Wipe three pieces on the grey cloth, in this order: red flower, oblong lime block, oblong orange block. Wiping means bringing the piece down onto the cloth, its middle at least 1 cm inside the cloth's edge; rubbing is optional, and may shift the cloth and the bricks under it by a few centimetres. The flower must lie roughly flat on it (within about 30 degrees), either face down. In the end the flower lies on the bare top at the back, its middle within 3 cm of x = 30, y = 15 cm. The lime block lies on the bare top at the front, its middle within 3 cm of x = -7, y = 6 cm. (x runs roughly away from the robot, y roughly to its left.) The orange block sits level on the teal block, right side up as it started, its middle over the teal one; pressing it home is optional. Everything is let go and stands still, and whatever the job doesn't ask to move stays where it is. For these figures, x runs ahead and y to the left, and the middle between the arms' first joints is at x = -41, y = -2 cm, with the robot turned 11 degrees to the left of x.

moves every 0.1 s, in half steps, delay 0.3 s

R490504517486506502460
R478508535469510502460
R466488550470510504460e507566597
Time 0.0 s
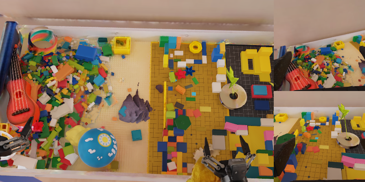C567 R557735319492524597600501508101e568713157 L420697329530519593595499469101e407710171

R466482552470510504477e589552632
R464488551469510502489
R462488552469508500500
R465502549462508498500e658466744
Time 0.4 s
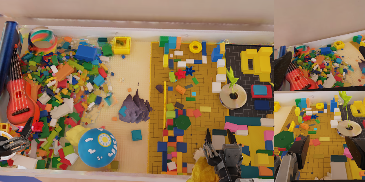C567 R553739326500548588600505497053e574721174 L420697329530519593595499469101e407710171

R470506551458510497500e595466748
R473504555457512495500e537470732
R474498559460512496500e505464712
R475494562465510499500
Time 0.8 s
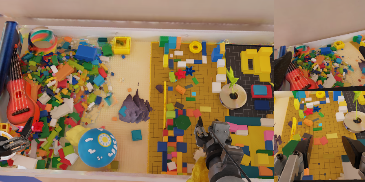C567 R547739333503563578599507490050e597720204 L420697329530519593595499469101e407710171

R481498559467512500500
R505508567475520492500e540316674
R503512580483526492500e482376635
R499510558493518496500
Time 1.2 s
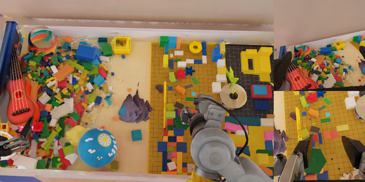C567 R539741341505583556598506482050e605707245 L420697329530519593595499469101e407710171

R493518552498518499500
R488530555499524498500e450486553
R485532560499526498500e445478556
R492532562499526498500
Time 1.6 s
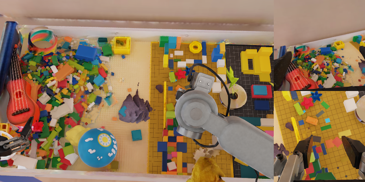C567 R538743353514588546595501468050e605685270 L420697329530519593595499469101e407710171

R492532562500526500500
R492530554500522500500
R496520538499516498500e461472533
R498516532499514498500e469464533
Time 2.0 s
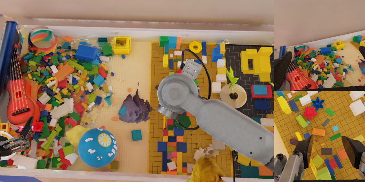C567 R534750365522588542588501452050e594683279 L420697329530519593595499469101e407710171

R500510533501512498500
R499512527500510500500
R499510521500510500500
R498508517500508500500e480472520
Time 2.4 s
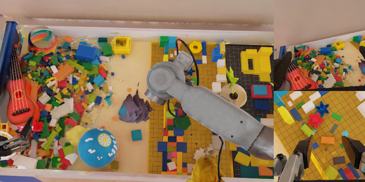C567 R533754373527588539581501441050e585680286 L420697329530519593595499469101e407710171

R496506516500506500500e483464521
R503500520501506498500
R500504516501506498500
R497506513500506500500
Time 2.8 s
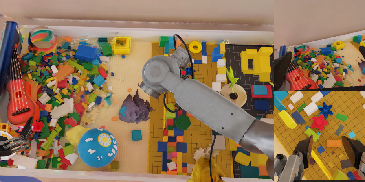C567 R532757376528588537578501438050e580678288 L420697329530519593595499469101e407710171

R498504509e489476511
R501502504e496476509
R506494507
hold
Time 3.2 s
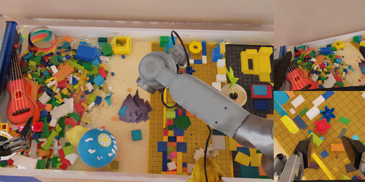C567 R531758379530588536576501435050e577676290 L420697329530519593595499469101e407710171

hold
hold
hold
hold
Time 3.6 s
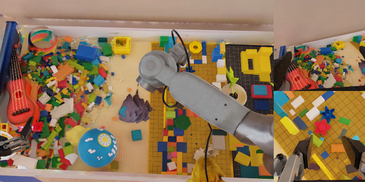C567 R532757379531588536575501434050e576673291 L420697329530519593595499469101e407710171

R509520518
R517536535
R523532523
R518532514
R509534510
R510538506e486504504
R510532506e488500503
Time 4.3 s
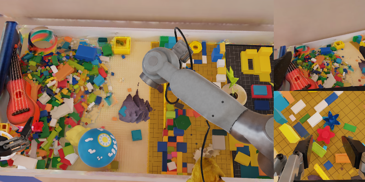C567 R534762384530588537575502434050e574674292 L420697329530519593595499469101e407710171

R508516506
R505512503
R502516499
R501520496
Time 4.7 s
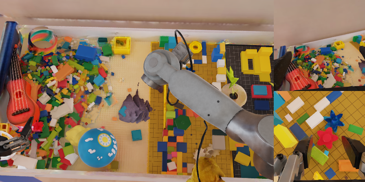C567 R535768386530588537576501434050e572675292 L420697329530519593595499469101e407710171

R501520496
R501518498
R501516498
R501510498
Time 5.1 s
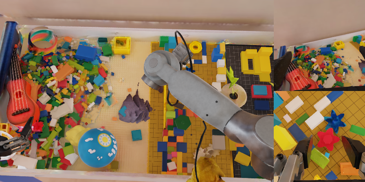C567 R535771386530588537575501434050e571676292 L420697329530519593595499469101e407710171

R502506499
hold
hold
hold
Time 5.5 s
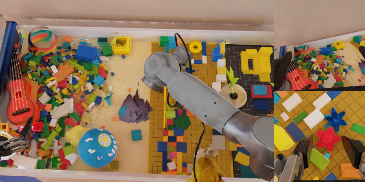C567 R535772386530588537575501434050e570677292 L420697329530519593595499469101e407710171

hold
hold
hold
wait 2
R499500498500500500460
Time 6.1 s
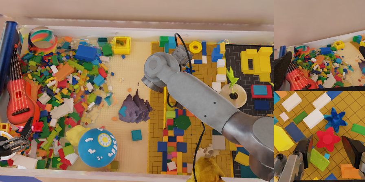C567 R535773386531588536575501434050e570677292 L420697329530519593595499469101e407710171

R500500500500500500460
R500500500500500500461
R500500500500500500464
R500500500500500500464
R500500500500500500464
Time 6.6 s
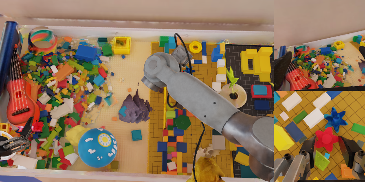C567 R535773386530588536576501434038e570677292 L420697329530519593595499469101e407710171

R500468500
R498436499
R477422490502490501490
R456430476502482501490
R444462459501476502490
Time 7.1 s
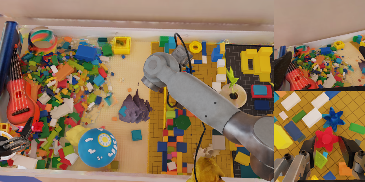C567 R536768385531588536575500434038e572676292 L420697329530519593595499469101e407710171

R438482454501472502490
R451496457500474500490
R447498458500476500490
R445500457500474500490e507484502
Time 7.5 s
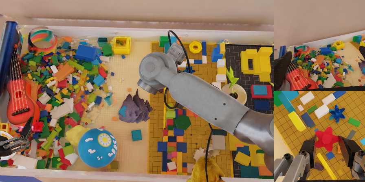C567 R527759380525588540583501444038e577671292 L420697329530519593595499469101e407710171

R447500458500476500490e505482503
R452498459501476498490
R447498456502474499490
R449500458500476500490
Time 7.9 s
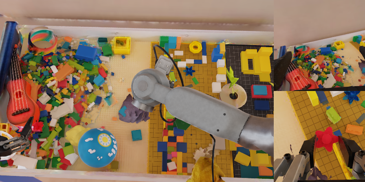C567 R516760371518588544591502460038e580670291 L420697329530519593595499469101e407710171

R451502457500476500490
R447504456500472500490
R452506459500476500490
R468520471499484498490
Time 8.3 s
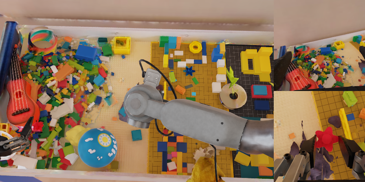C567 R505760362510588547597501477038e580669291 L420697329530519593595499469101e407710171

R476530479500490500490
R481536482500492500490
R488528487500494500490
R492516492
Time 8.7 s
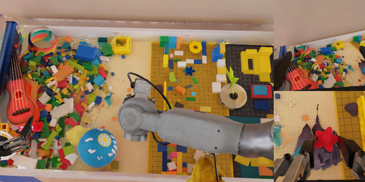C567 R498762356504588548599501489038e580670291 L420697329530519593595499469101e407710171

R499514498
R501516502
R502518499
R500516500
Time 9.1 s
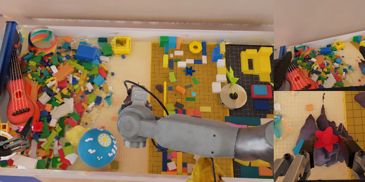C567 R495767354502588548600501493038e578672291 L420697329530519593595499469101e407710171

R500516500
R500516500
R499514498
R499510498
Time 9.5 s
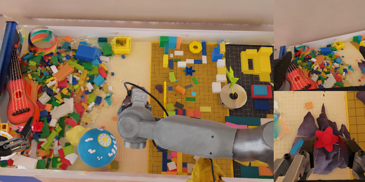C567 R495770354502588548600501493038e578674291 L420697329530519593595499469101e407710171

R501506498
R501504496
R501504496
R501504496
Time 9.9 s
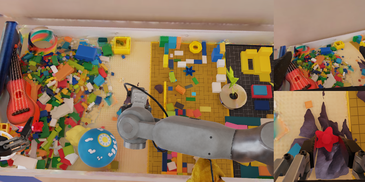C567 R495772354502587548600501493038e577675291 L420697329530519593595499469101e407710171

R501504496
R501502498
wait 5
R500466506
R499430513
R499430550504494501490
R498450577505488503490
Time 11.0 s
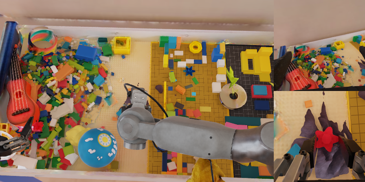C567 R496771353503588547600501493038e578673291 L420697329530519593595499469101e407710171

R511472586502488499490e499494502
R509476564504494499490e498502501
R504484563504496501490
R499494566502490501490
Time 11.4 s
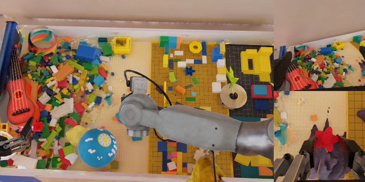C567 R495763361499588547600501500038e578669292 L420697329530519593595499469101e407710171

R509490587502490499490
R510488568502494499490
R508488568504494499490
R504490576504490499490
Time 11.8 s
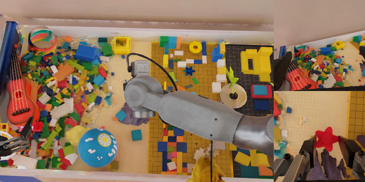C567 R495762372495588547600502507038e576669293 L420697329530519593595499469101e407710171

R509488589504490499490
R512488567503494497490
R512506555503498497490
R504520545502496499490
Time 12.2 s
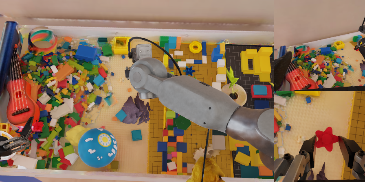C567 R495762384491588546599502515038e571668294 L420697329530519593595499469101e407710171

R506526540502496499490
R511520534
R507512527501498498490
R502510516
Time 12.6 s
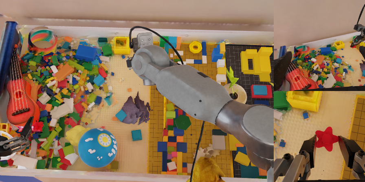C567 R496766394489588547598502519038e564668296 L420697329530519593595499469101e407710171

R503510510e486494504
R502512506e488494503
R503506510
R499502513
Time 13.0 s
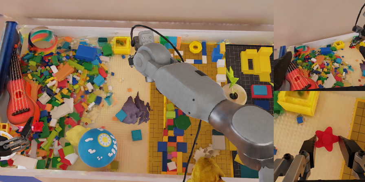C567 R497769396490588546598501520038e560669296 L420697329530519593595499469101e407710171

R498506509
R498506507
R500500506
R500496506
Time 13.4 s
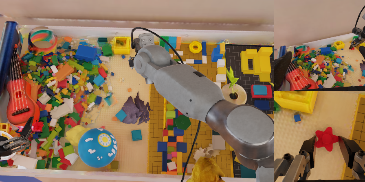C567 R497772397490588546598501520038e559669296 L420697329530519593595499469101e407710171

R499496504
R499496504
R499496504
R499496504
R499496504
R499496502
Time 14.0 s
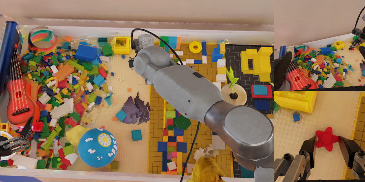C567 R497773397490588547598501520038e558670296 L420697329530519593595499469101e407710171

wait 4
R501498502500500500514
R501498502500500500512
R501500502500500500511
hold
hold
hold
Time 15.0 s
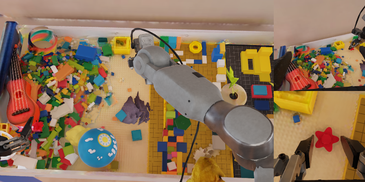C567 R497773397490588547598500520047e558670296 L420697329530519593595499469101e407710171

hold
R499470498
R501440498
R520418489496500501500
R539418477492500500500
R556450469489500499500
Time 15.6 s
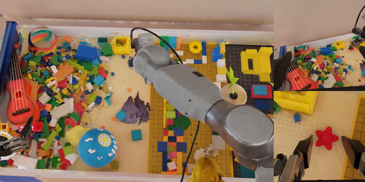C567 R497768397490588547598500520049e561667296 L420697329530519593595499469101e407710171

R557480464487498497500
R556500460487498497500
R559500466487500497500e538464494
R557502466487500497500e528450497
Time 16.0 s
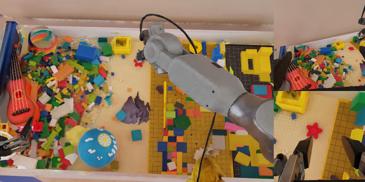C567 R507758391491591539598501520049e572659296 L420697329530519593595499469101e407710171

R557500472491500496500
R544502480493500498500
R532504481493500498500e504460499
R529502484495500497500
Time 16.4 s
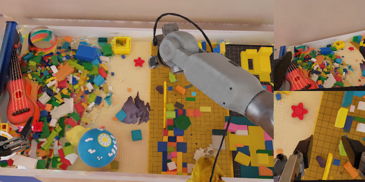C567 R518758385492594532598501520049e577653295 L420697329530519593595499469101e407710171

R528500488497500497500
R520502489496500499500e498472501
R518502489e494470502
R519498495498500499500
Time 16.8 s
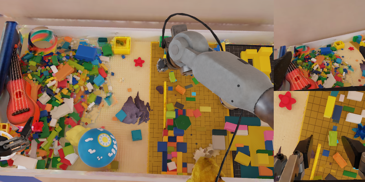C567 R523758382493596529598501521049e579647295 L420697329530519593595499469101e407710171

R517500493
R516502492496500499500
R517502493e492478502
R510498499
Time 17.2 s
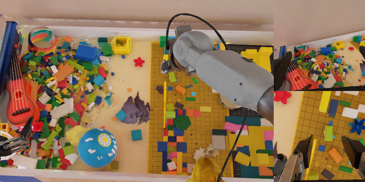C567 R526758380493596526598501521049e579642294 L420697329530519593595499469101e407710171

R506498500
hold
hold
hold
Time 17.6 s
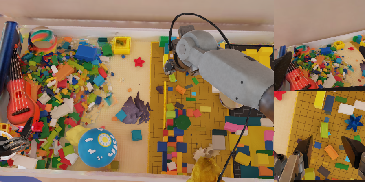C567 R528758379494597524598501521049e578641295 L420697329530519593595499469101e407710171

hold
R497522505500502500483
R492538510500504500483
R492546508500504500488
R496538507
R500522506
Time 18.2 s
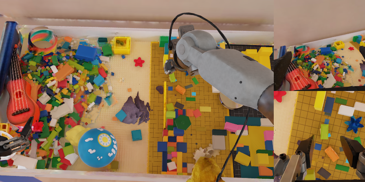C567 R527760380494597525598501520040e577641295 L420697329530519593595499469101e407710171

R501518502e483504505
R500518500e485504504
R504518499
R502518501
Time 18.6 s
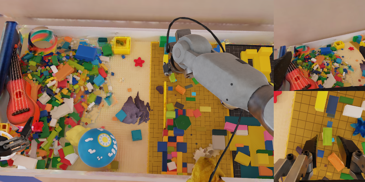C567 R526766381494597525598502519033e574646296 L420697329530519593595499469101e407710171

R500520500
R500520500
R500518500
R502512499
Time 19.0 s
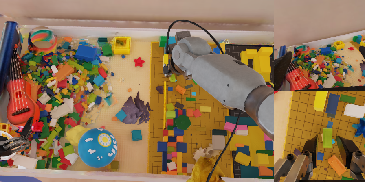C567 R526769381494597525598501519033e572647296 L420697329530519593595499469101e407710171

R499506498
hold
hold
R500502500499500498468
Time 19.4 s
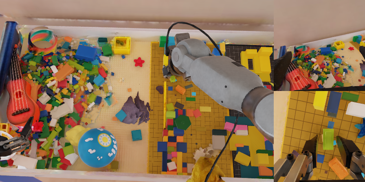C567 R526771381494597525598501519033e572649297 L420697329530519593595499469101e407710171

R500502500499500498468
R499502498500500500478
R501502498498502501486
R501502498498500501486
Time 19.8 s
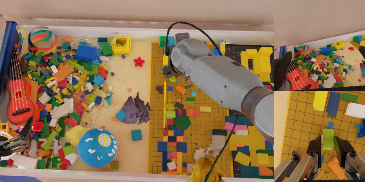C567 R526771382494597525598501519019e571649297 L420697329530519593595499469101e407710171

R501502498500500500486
R497468497
R494432493
R473428482
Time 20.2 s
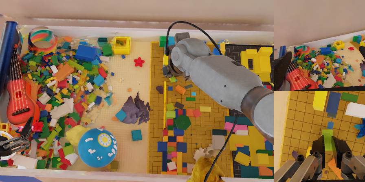C567 R526771382494597525598501518015e571648297 L420697329530519593595499469101e407710171

R452448467502504501490
R439472450
R441482448499504502490e515500496
R442490451e516516498
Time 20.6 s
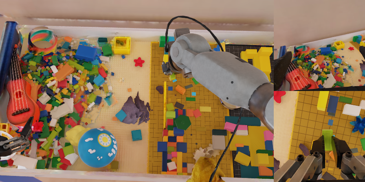C567 R524762379495597525599500517015e574642296 L420697329530519593595499469101e407710171

R436500447499506504490
R454502460
R457500464e504526501
R452500459500504500490e506540500
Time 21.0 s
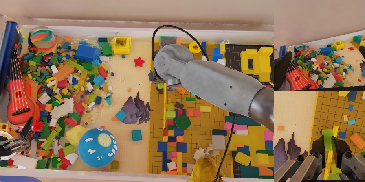C567 R512760368496597526599501512015e576642295 L420697329530519593595499469101e407710171

R436502445499506502490
R452500461
R463514470e498546501
R473528478500502500490e501562498
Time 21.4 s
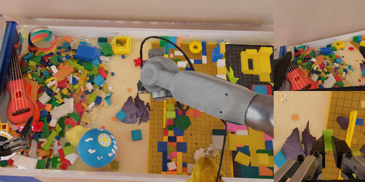C567 R505760361497597526599500510015e576646295 L420697329530519593595499469101e407710171

R467536469
R474526480499504502490
R483514490e497536497
R493514496e502542493
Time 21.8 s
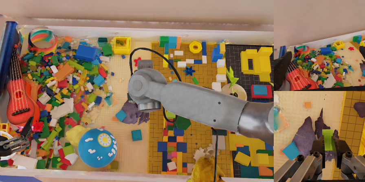C567 R498764355497597525600501509015e576654295 L420697329530519593595499469101e407710171

R496516499
R501516502
R501514504
R499514502e499526496
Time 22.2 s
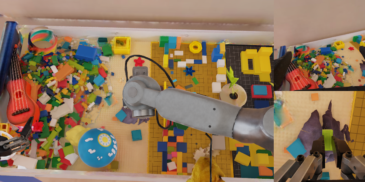C567 R495768353497597525600501508015e575660295 L420697329530519593595499469101e407710171

R500516500e500528494
R498516499
R502510501
R502506501
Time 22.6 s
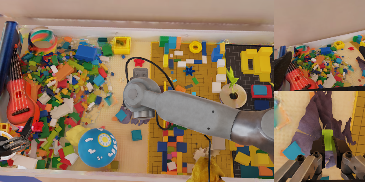C567 R495771353497597526600501508015e575664294 L420697329530519593595499469101e407710171

hold
hold
hold
R501470498
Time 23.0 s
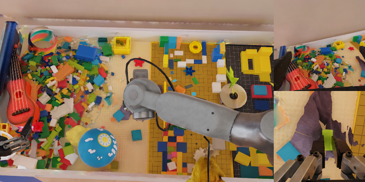C567 R495772353497597525600502507015e575665294 L420697329530519593595499469101e407710171

R500438494
R498434469
R496450447501502502490e538506486
R498470432498504501490e535520484
R494484429497504503490
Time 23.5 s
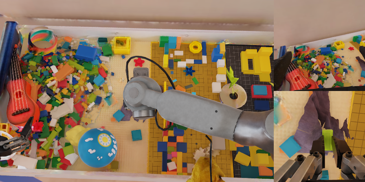C567 R496766351497597525600501507015e577664294 L420697329530519593595499469101e407710171

R495492427
R501498425498504501490
R500498423
R501500419496502501490
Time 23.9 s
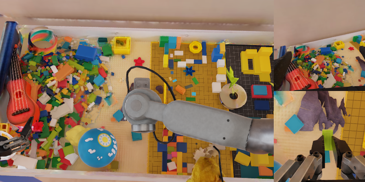C567 R496761339498597524600501504015e583665291 L420697329530519593595499469101e407710171

R502498421496504501490
R502500423
R500502421496502499490
R503504427496502499490
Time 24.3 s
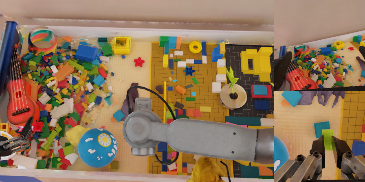C567 R497761324499597523600501501015e587666289 L420697329530519593595499469101e407710171

R501502456
R502516470
R505526478500502500490e495494503
R503532472e493492506
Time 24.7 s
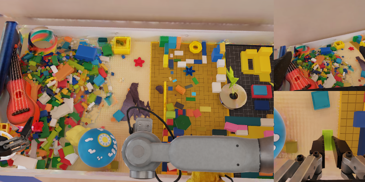C567 R497762309499598520600501499016e588668288 L420697329530519593595499469101e407710171

R503522481
R499514488
R498514494
R498514499
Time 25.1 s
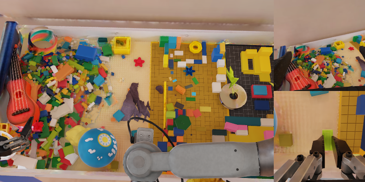C567 R498767305499598520600501497016e588668288 L420697329530519593595499469101e407710171

R499514502e489492507
R499514502e489490507
R501512504
R501512504
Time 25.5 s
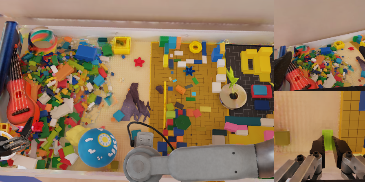C567 R497770304499598520600501498016e587669288 L420697329530519593595499469101e407710171

R499506504
hold
hold
hold
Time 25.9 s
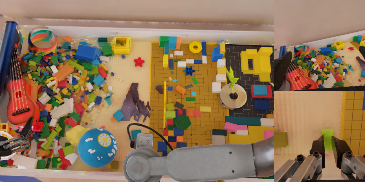C567 R498772304499598520600501498016e586669289 L420697329530519593595499469101e407710171

R499500502500502500518
R499500502500502500518
R501500502500502500515
R500498500500500500505
hold
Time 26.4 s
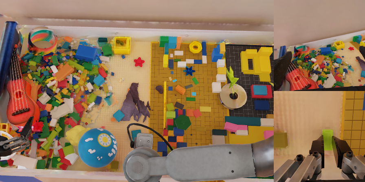C567 R498773304499598520600501497022e586669289 L420697329530519593595499469101e407710171

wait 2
R500466500
R500432500
R503414526502492501500
R508418547502484501500
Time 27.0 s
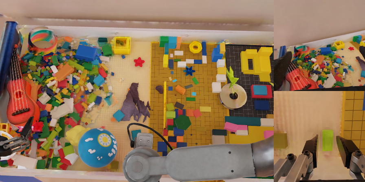C567 R498771303500598519600500497032e587667289 L420697329530519593595499469101e407710171

R517446570502480501500
R519474578504478501500
R522490577504480501500
R522492575502480501500
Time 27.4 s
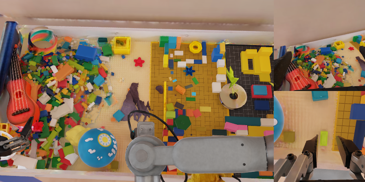C567 R499756310497598520600502508032e591659289 L420697329530519593595499469101e407710171

R525494578502480499500e516498492
R526496582504480499500e511500493
R521496579502480501500
R522496577502480499500
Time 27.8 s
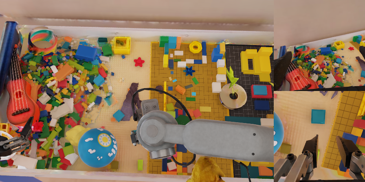C567 R502754324493598520597502525032e594655287 L420697329530519593595499469101e407710171

R526494582502480499500
R529494579502478499500e477414514
R533496578504478501500e452362523
R551494582507478494500
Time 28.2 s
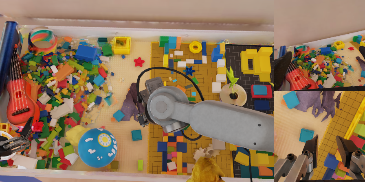C567 R505754336490598519592502539032e594653287 L420697329530519593595499469101e407710171

R567502573504480493500
R570508560503478497500e471444501
R573508555503478497500
R573510549503480497500
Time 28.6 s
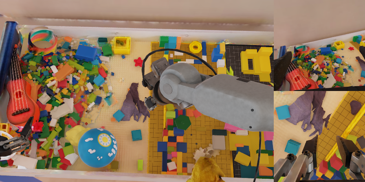C567 R509754349484597518584504554032e588635290 L420697329530519593595499469101e407710171

R565512543502482499500
R563516535502484499500e484486502
R550512526501488498500e472476505
R545506523503488495500
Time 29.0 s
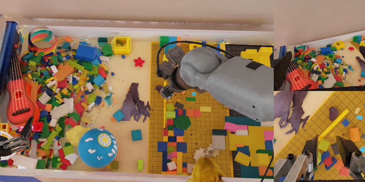C567 R523755359481597517572502569032e584629290 L420697329530519593595499469101e407710171

R537504523501490498500
R532506518502492499500e481492505
R524506514502494499500e479490506
R523504510
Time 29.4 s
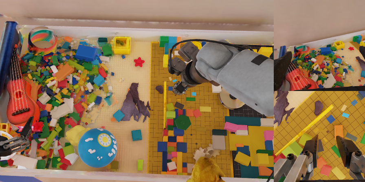C567 R530757362480597516566502575032e582627291 L420697329530519593595499469101e407710171

R520500513501496498500
R515502510500494500500
R515506509500494500500
R519506507e486498504
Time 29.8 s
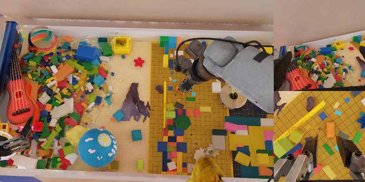C567 R534758365480597515563501578032e580627292 L420697329530519593595499469101e407710171

R511504503e486496504
R507500502
R503498503
hold
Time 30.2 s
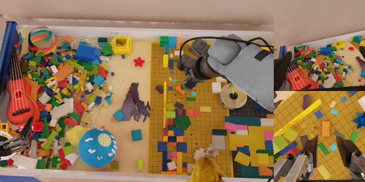C567 R537759366479597515561501579032e578627292 L420697329530519593595499469101e407710171

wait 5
R491520505
R483536507
R480544503
R483536505
R491520505
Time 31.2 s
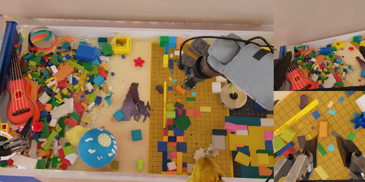C567 R536761367480597515561500579032e577628293 L420697329530519593595499469101e407710171

R496518501
R498520501
R498522499
R498520499
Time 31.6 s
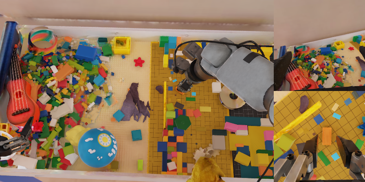C567 R534766368479597515561501579032e574633295 L420697329530519593595499469101e407710171

R498518499
R498518499
R498518499
R499512498
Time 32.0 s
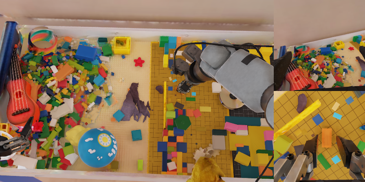C567 R534770368479597515561501579032e574636295 L420697329530519593595499469101e407710171

R499506498
hold
hold
hold
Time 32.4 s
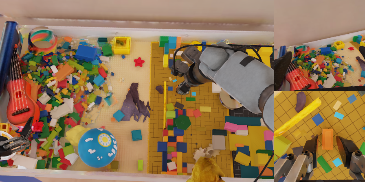C567 R533772368479597515561501579032e573637296 L420697329530519593595499469101e407710171

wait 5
R500502500500502500468
R500502500500502500468
R499500498500502500478
R501500498500500500486
R501500498498500501486
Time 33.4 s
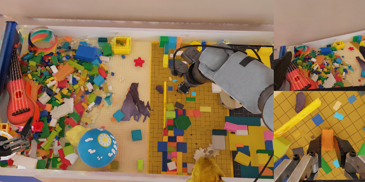C567 R533772368479597515561501579019e573637296 L420697329530519593595499469101e407710171

R502500499500500500486
R501464502
R495430497
R469428494501506502490
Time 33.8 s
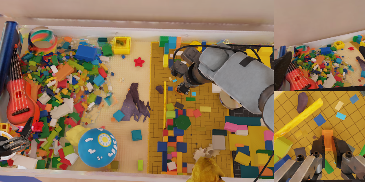C567 R533772368479597515562501579015e574636295 L420697329530519593595499469101e407710171

R445450481501514502490
R432470469498516501490
R427482468498516501490
R423492469501516502490
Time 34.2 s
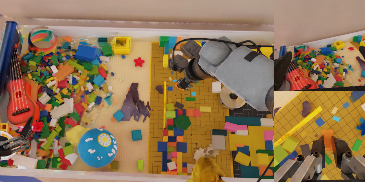C567 R529761366481597517566500575015e575629294 L420697329530519593595499469101e407710171

R424500464501516502490
R447500473498510501490
R446498475498510501490
R440500477500516500490
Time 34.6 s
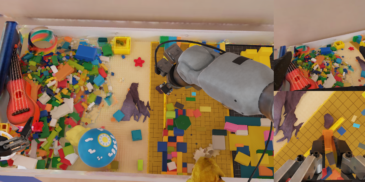C567 R516760361483597519576500565015e572626294 L420697329530519593595499469101e407710171

R423502467501516502490
R446502475501508502490
R459520480498506501490
R465532486500510500490
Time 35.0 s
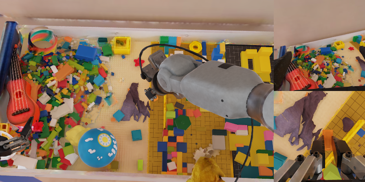C567 R507760357485597521582500558015e569627295 L420697329530519593595499469101e407710171

R462534483500508500490e490542511
R470528487500506500490e502542508
R477518492
R489516497
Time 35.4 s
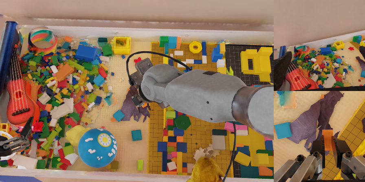C567 R499764354487597522585500553015e564629296 L420697329530519593595499469101e407710171

R494516502
R496518501
R496516501e511528501
R498516501e513530501
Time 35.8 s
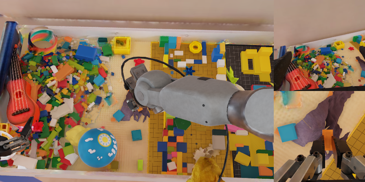C567 R496768352487597522586500551015e565636297 L420697329530519593595499469101e407710171

R496516499
R498516501
R498510501
R498506501
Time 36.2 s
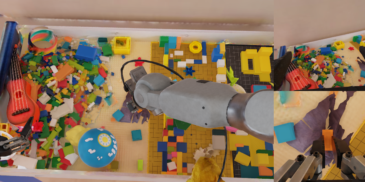C567 R495771352487597522586500551015e565639298 L420697329530519593595499469101e407710171

R498504499
R499504498
R499504498
R499504498
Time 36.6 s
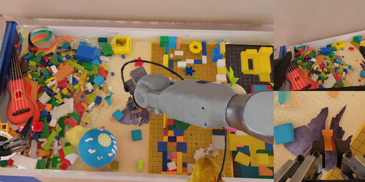C567 R495772352487597522586500551015e566640297 L420697329530519593595499469101e407710171

R499504498
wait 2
R499472498
R499442498
R497426482501508502490
R496426470502516501490e540464487
R493454442501522502490e543490489
R487476429499528502490
R489494418499530502490
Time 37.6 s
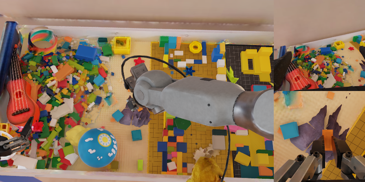C567 R496763350488597522588500547015e568635296 L420697329530519593595499469101e407710171

R491500426499526502490e536548497
R494500446498518501490e542562495
R489514457497514503490
R488518470499510502490
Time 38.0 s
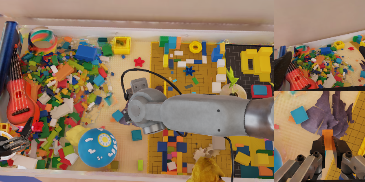C567 R496759336494597525597499526015e574636295 L420697329530519593595499469101e407710171

R498522476501510502490e517556495
R497518480500508500490e521564492
R494518485
R493512498
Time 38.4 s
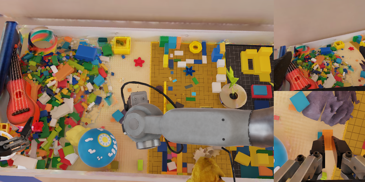C567 R495762331495597525598500518015e578644295 L420697329530519593595499469101e407710171

R499510504e511534493
R499512502e513540493
R498514499
R499510502
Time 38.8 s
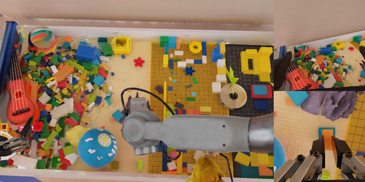C567 R494765329496597525599500516015e581653294 L420697329530519593595499469101e407710171

R499504504
R499500504e505512497
Re507512496
hold
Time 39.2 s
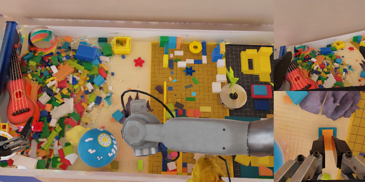C567 R494768328496597525599501515015e581658293 L420697329530519593595499469101e407710171

hold
hold
hold
R502500501500500500521
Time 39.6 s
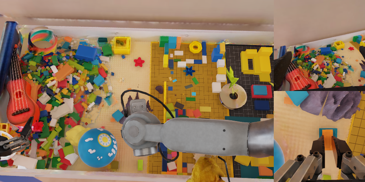C567 R494768328496597525599501515015e582659293 L420697329530519593595499469101e407710171

R501500502500500500521
R500500500500500500518
R498498501501500502505
R498498501
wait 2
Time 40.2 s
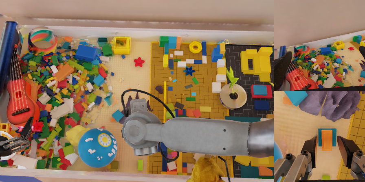C567 R494768328495597525599501515035e582659293 L420697329530519593595499469101e407710171

R498474499
R499448498
R499420502
R499408504e519484493
R497412505e517490493
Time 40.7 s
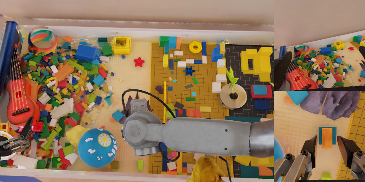C567 R494765328495597524599501515035e583658292 L420697329530519593595499469101e407710171

R494422500
R498456499
R499480504
hold
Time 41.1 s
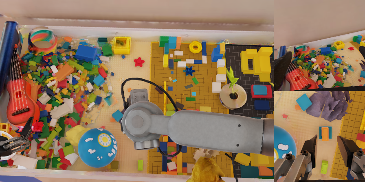C567 R494749328495597525599501515035e586654291 L420697329530519593595499469101e407710171

hold
hold
hold
hold
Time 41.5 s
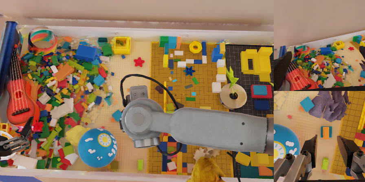C567 R494745328495597525599502515035e587652291 L420697329530519593595499469101e407710171

hold
hold
hold
hold
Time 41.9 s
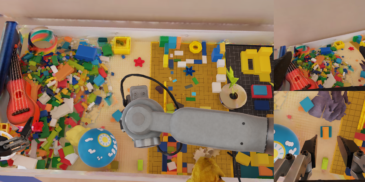C567 R494745328495597525599501515035e587652291 L420697329530519593595499469101e407710171

hold
hold
hold
hold
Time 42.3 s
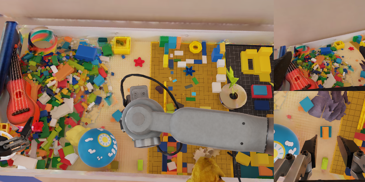C567 R494745328495597525599501515035e587652291 L420697329530519593595499469101e407710171

done
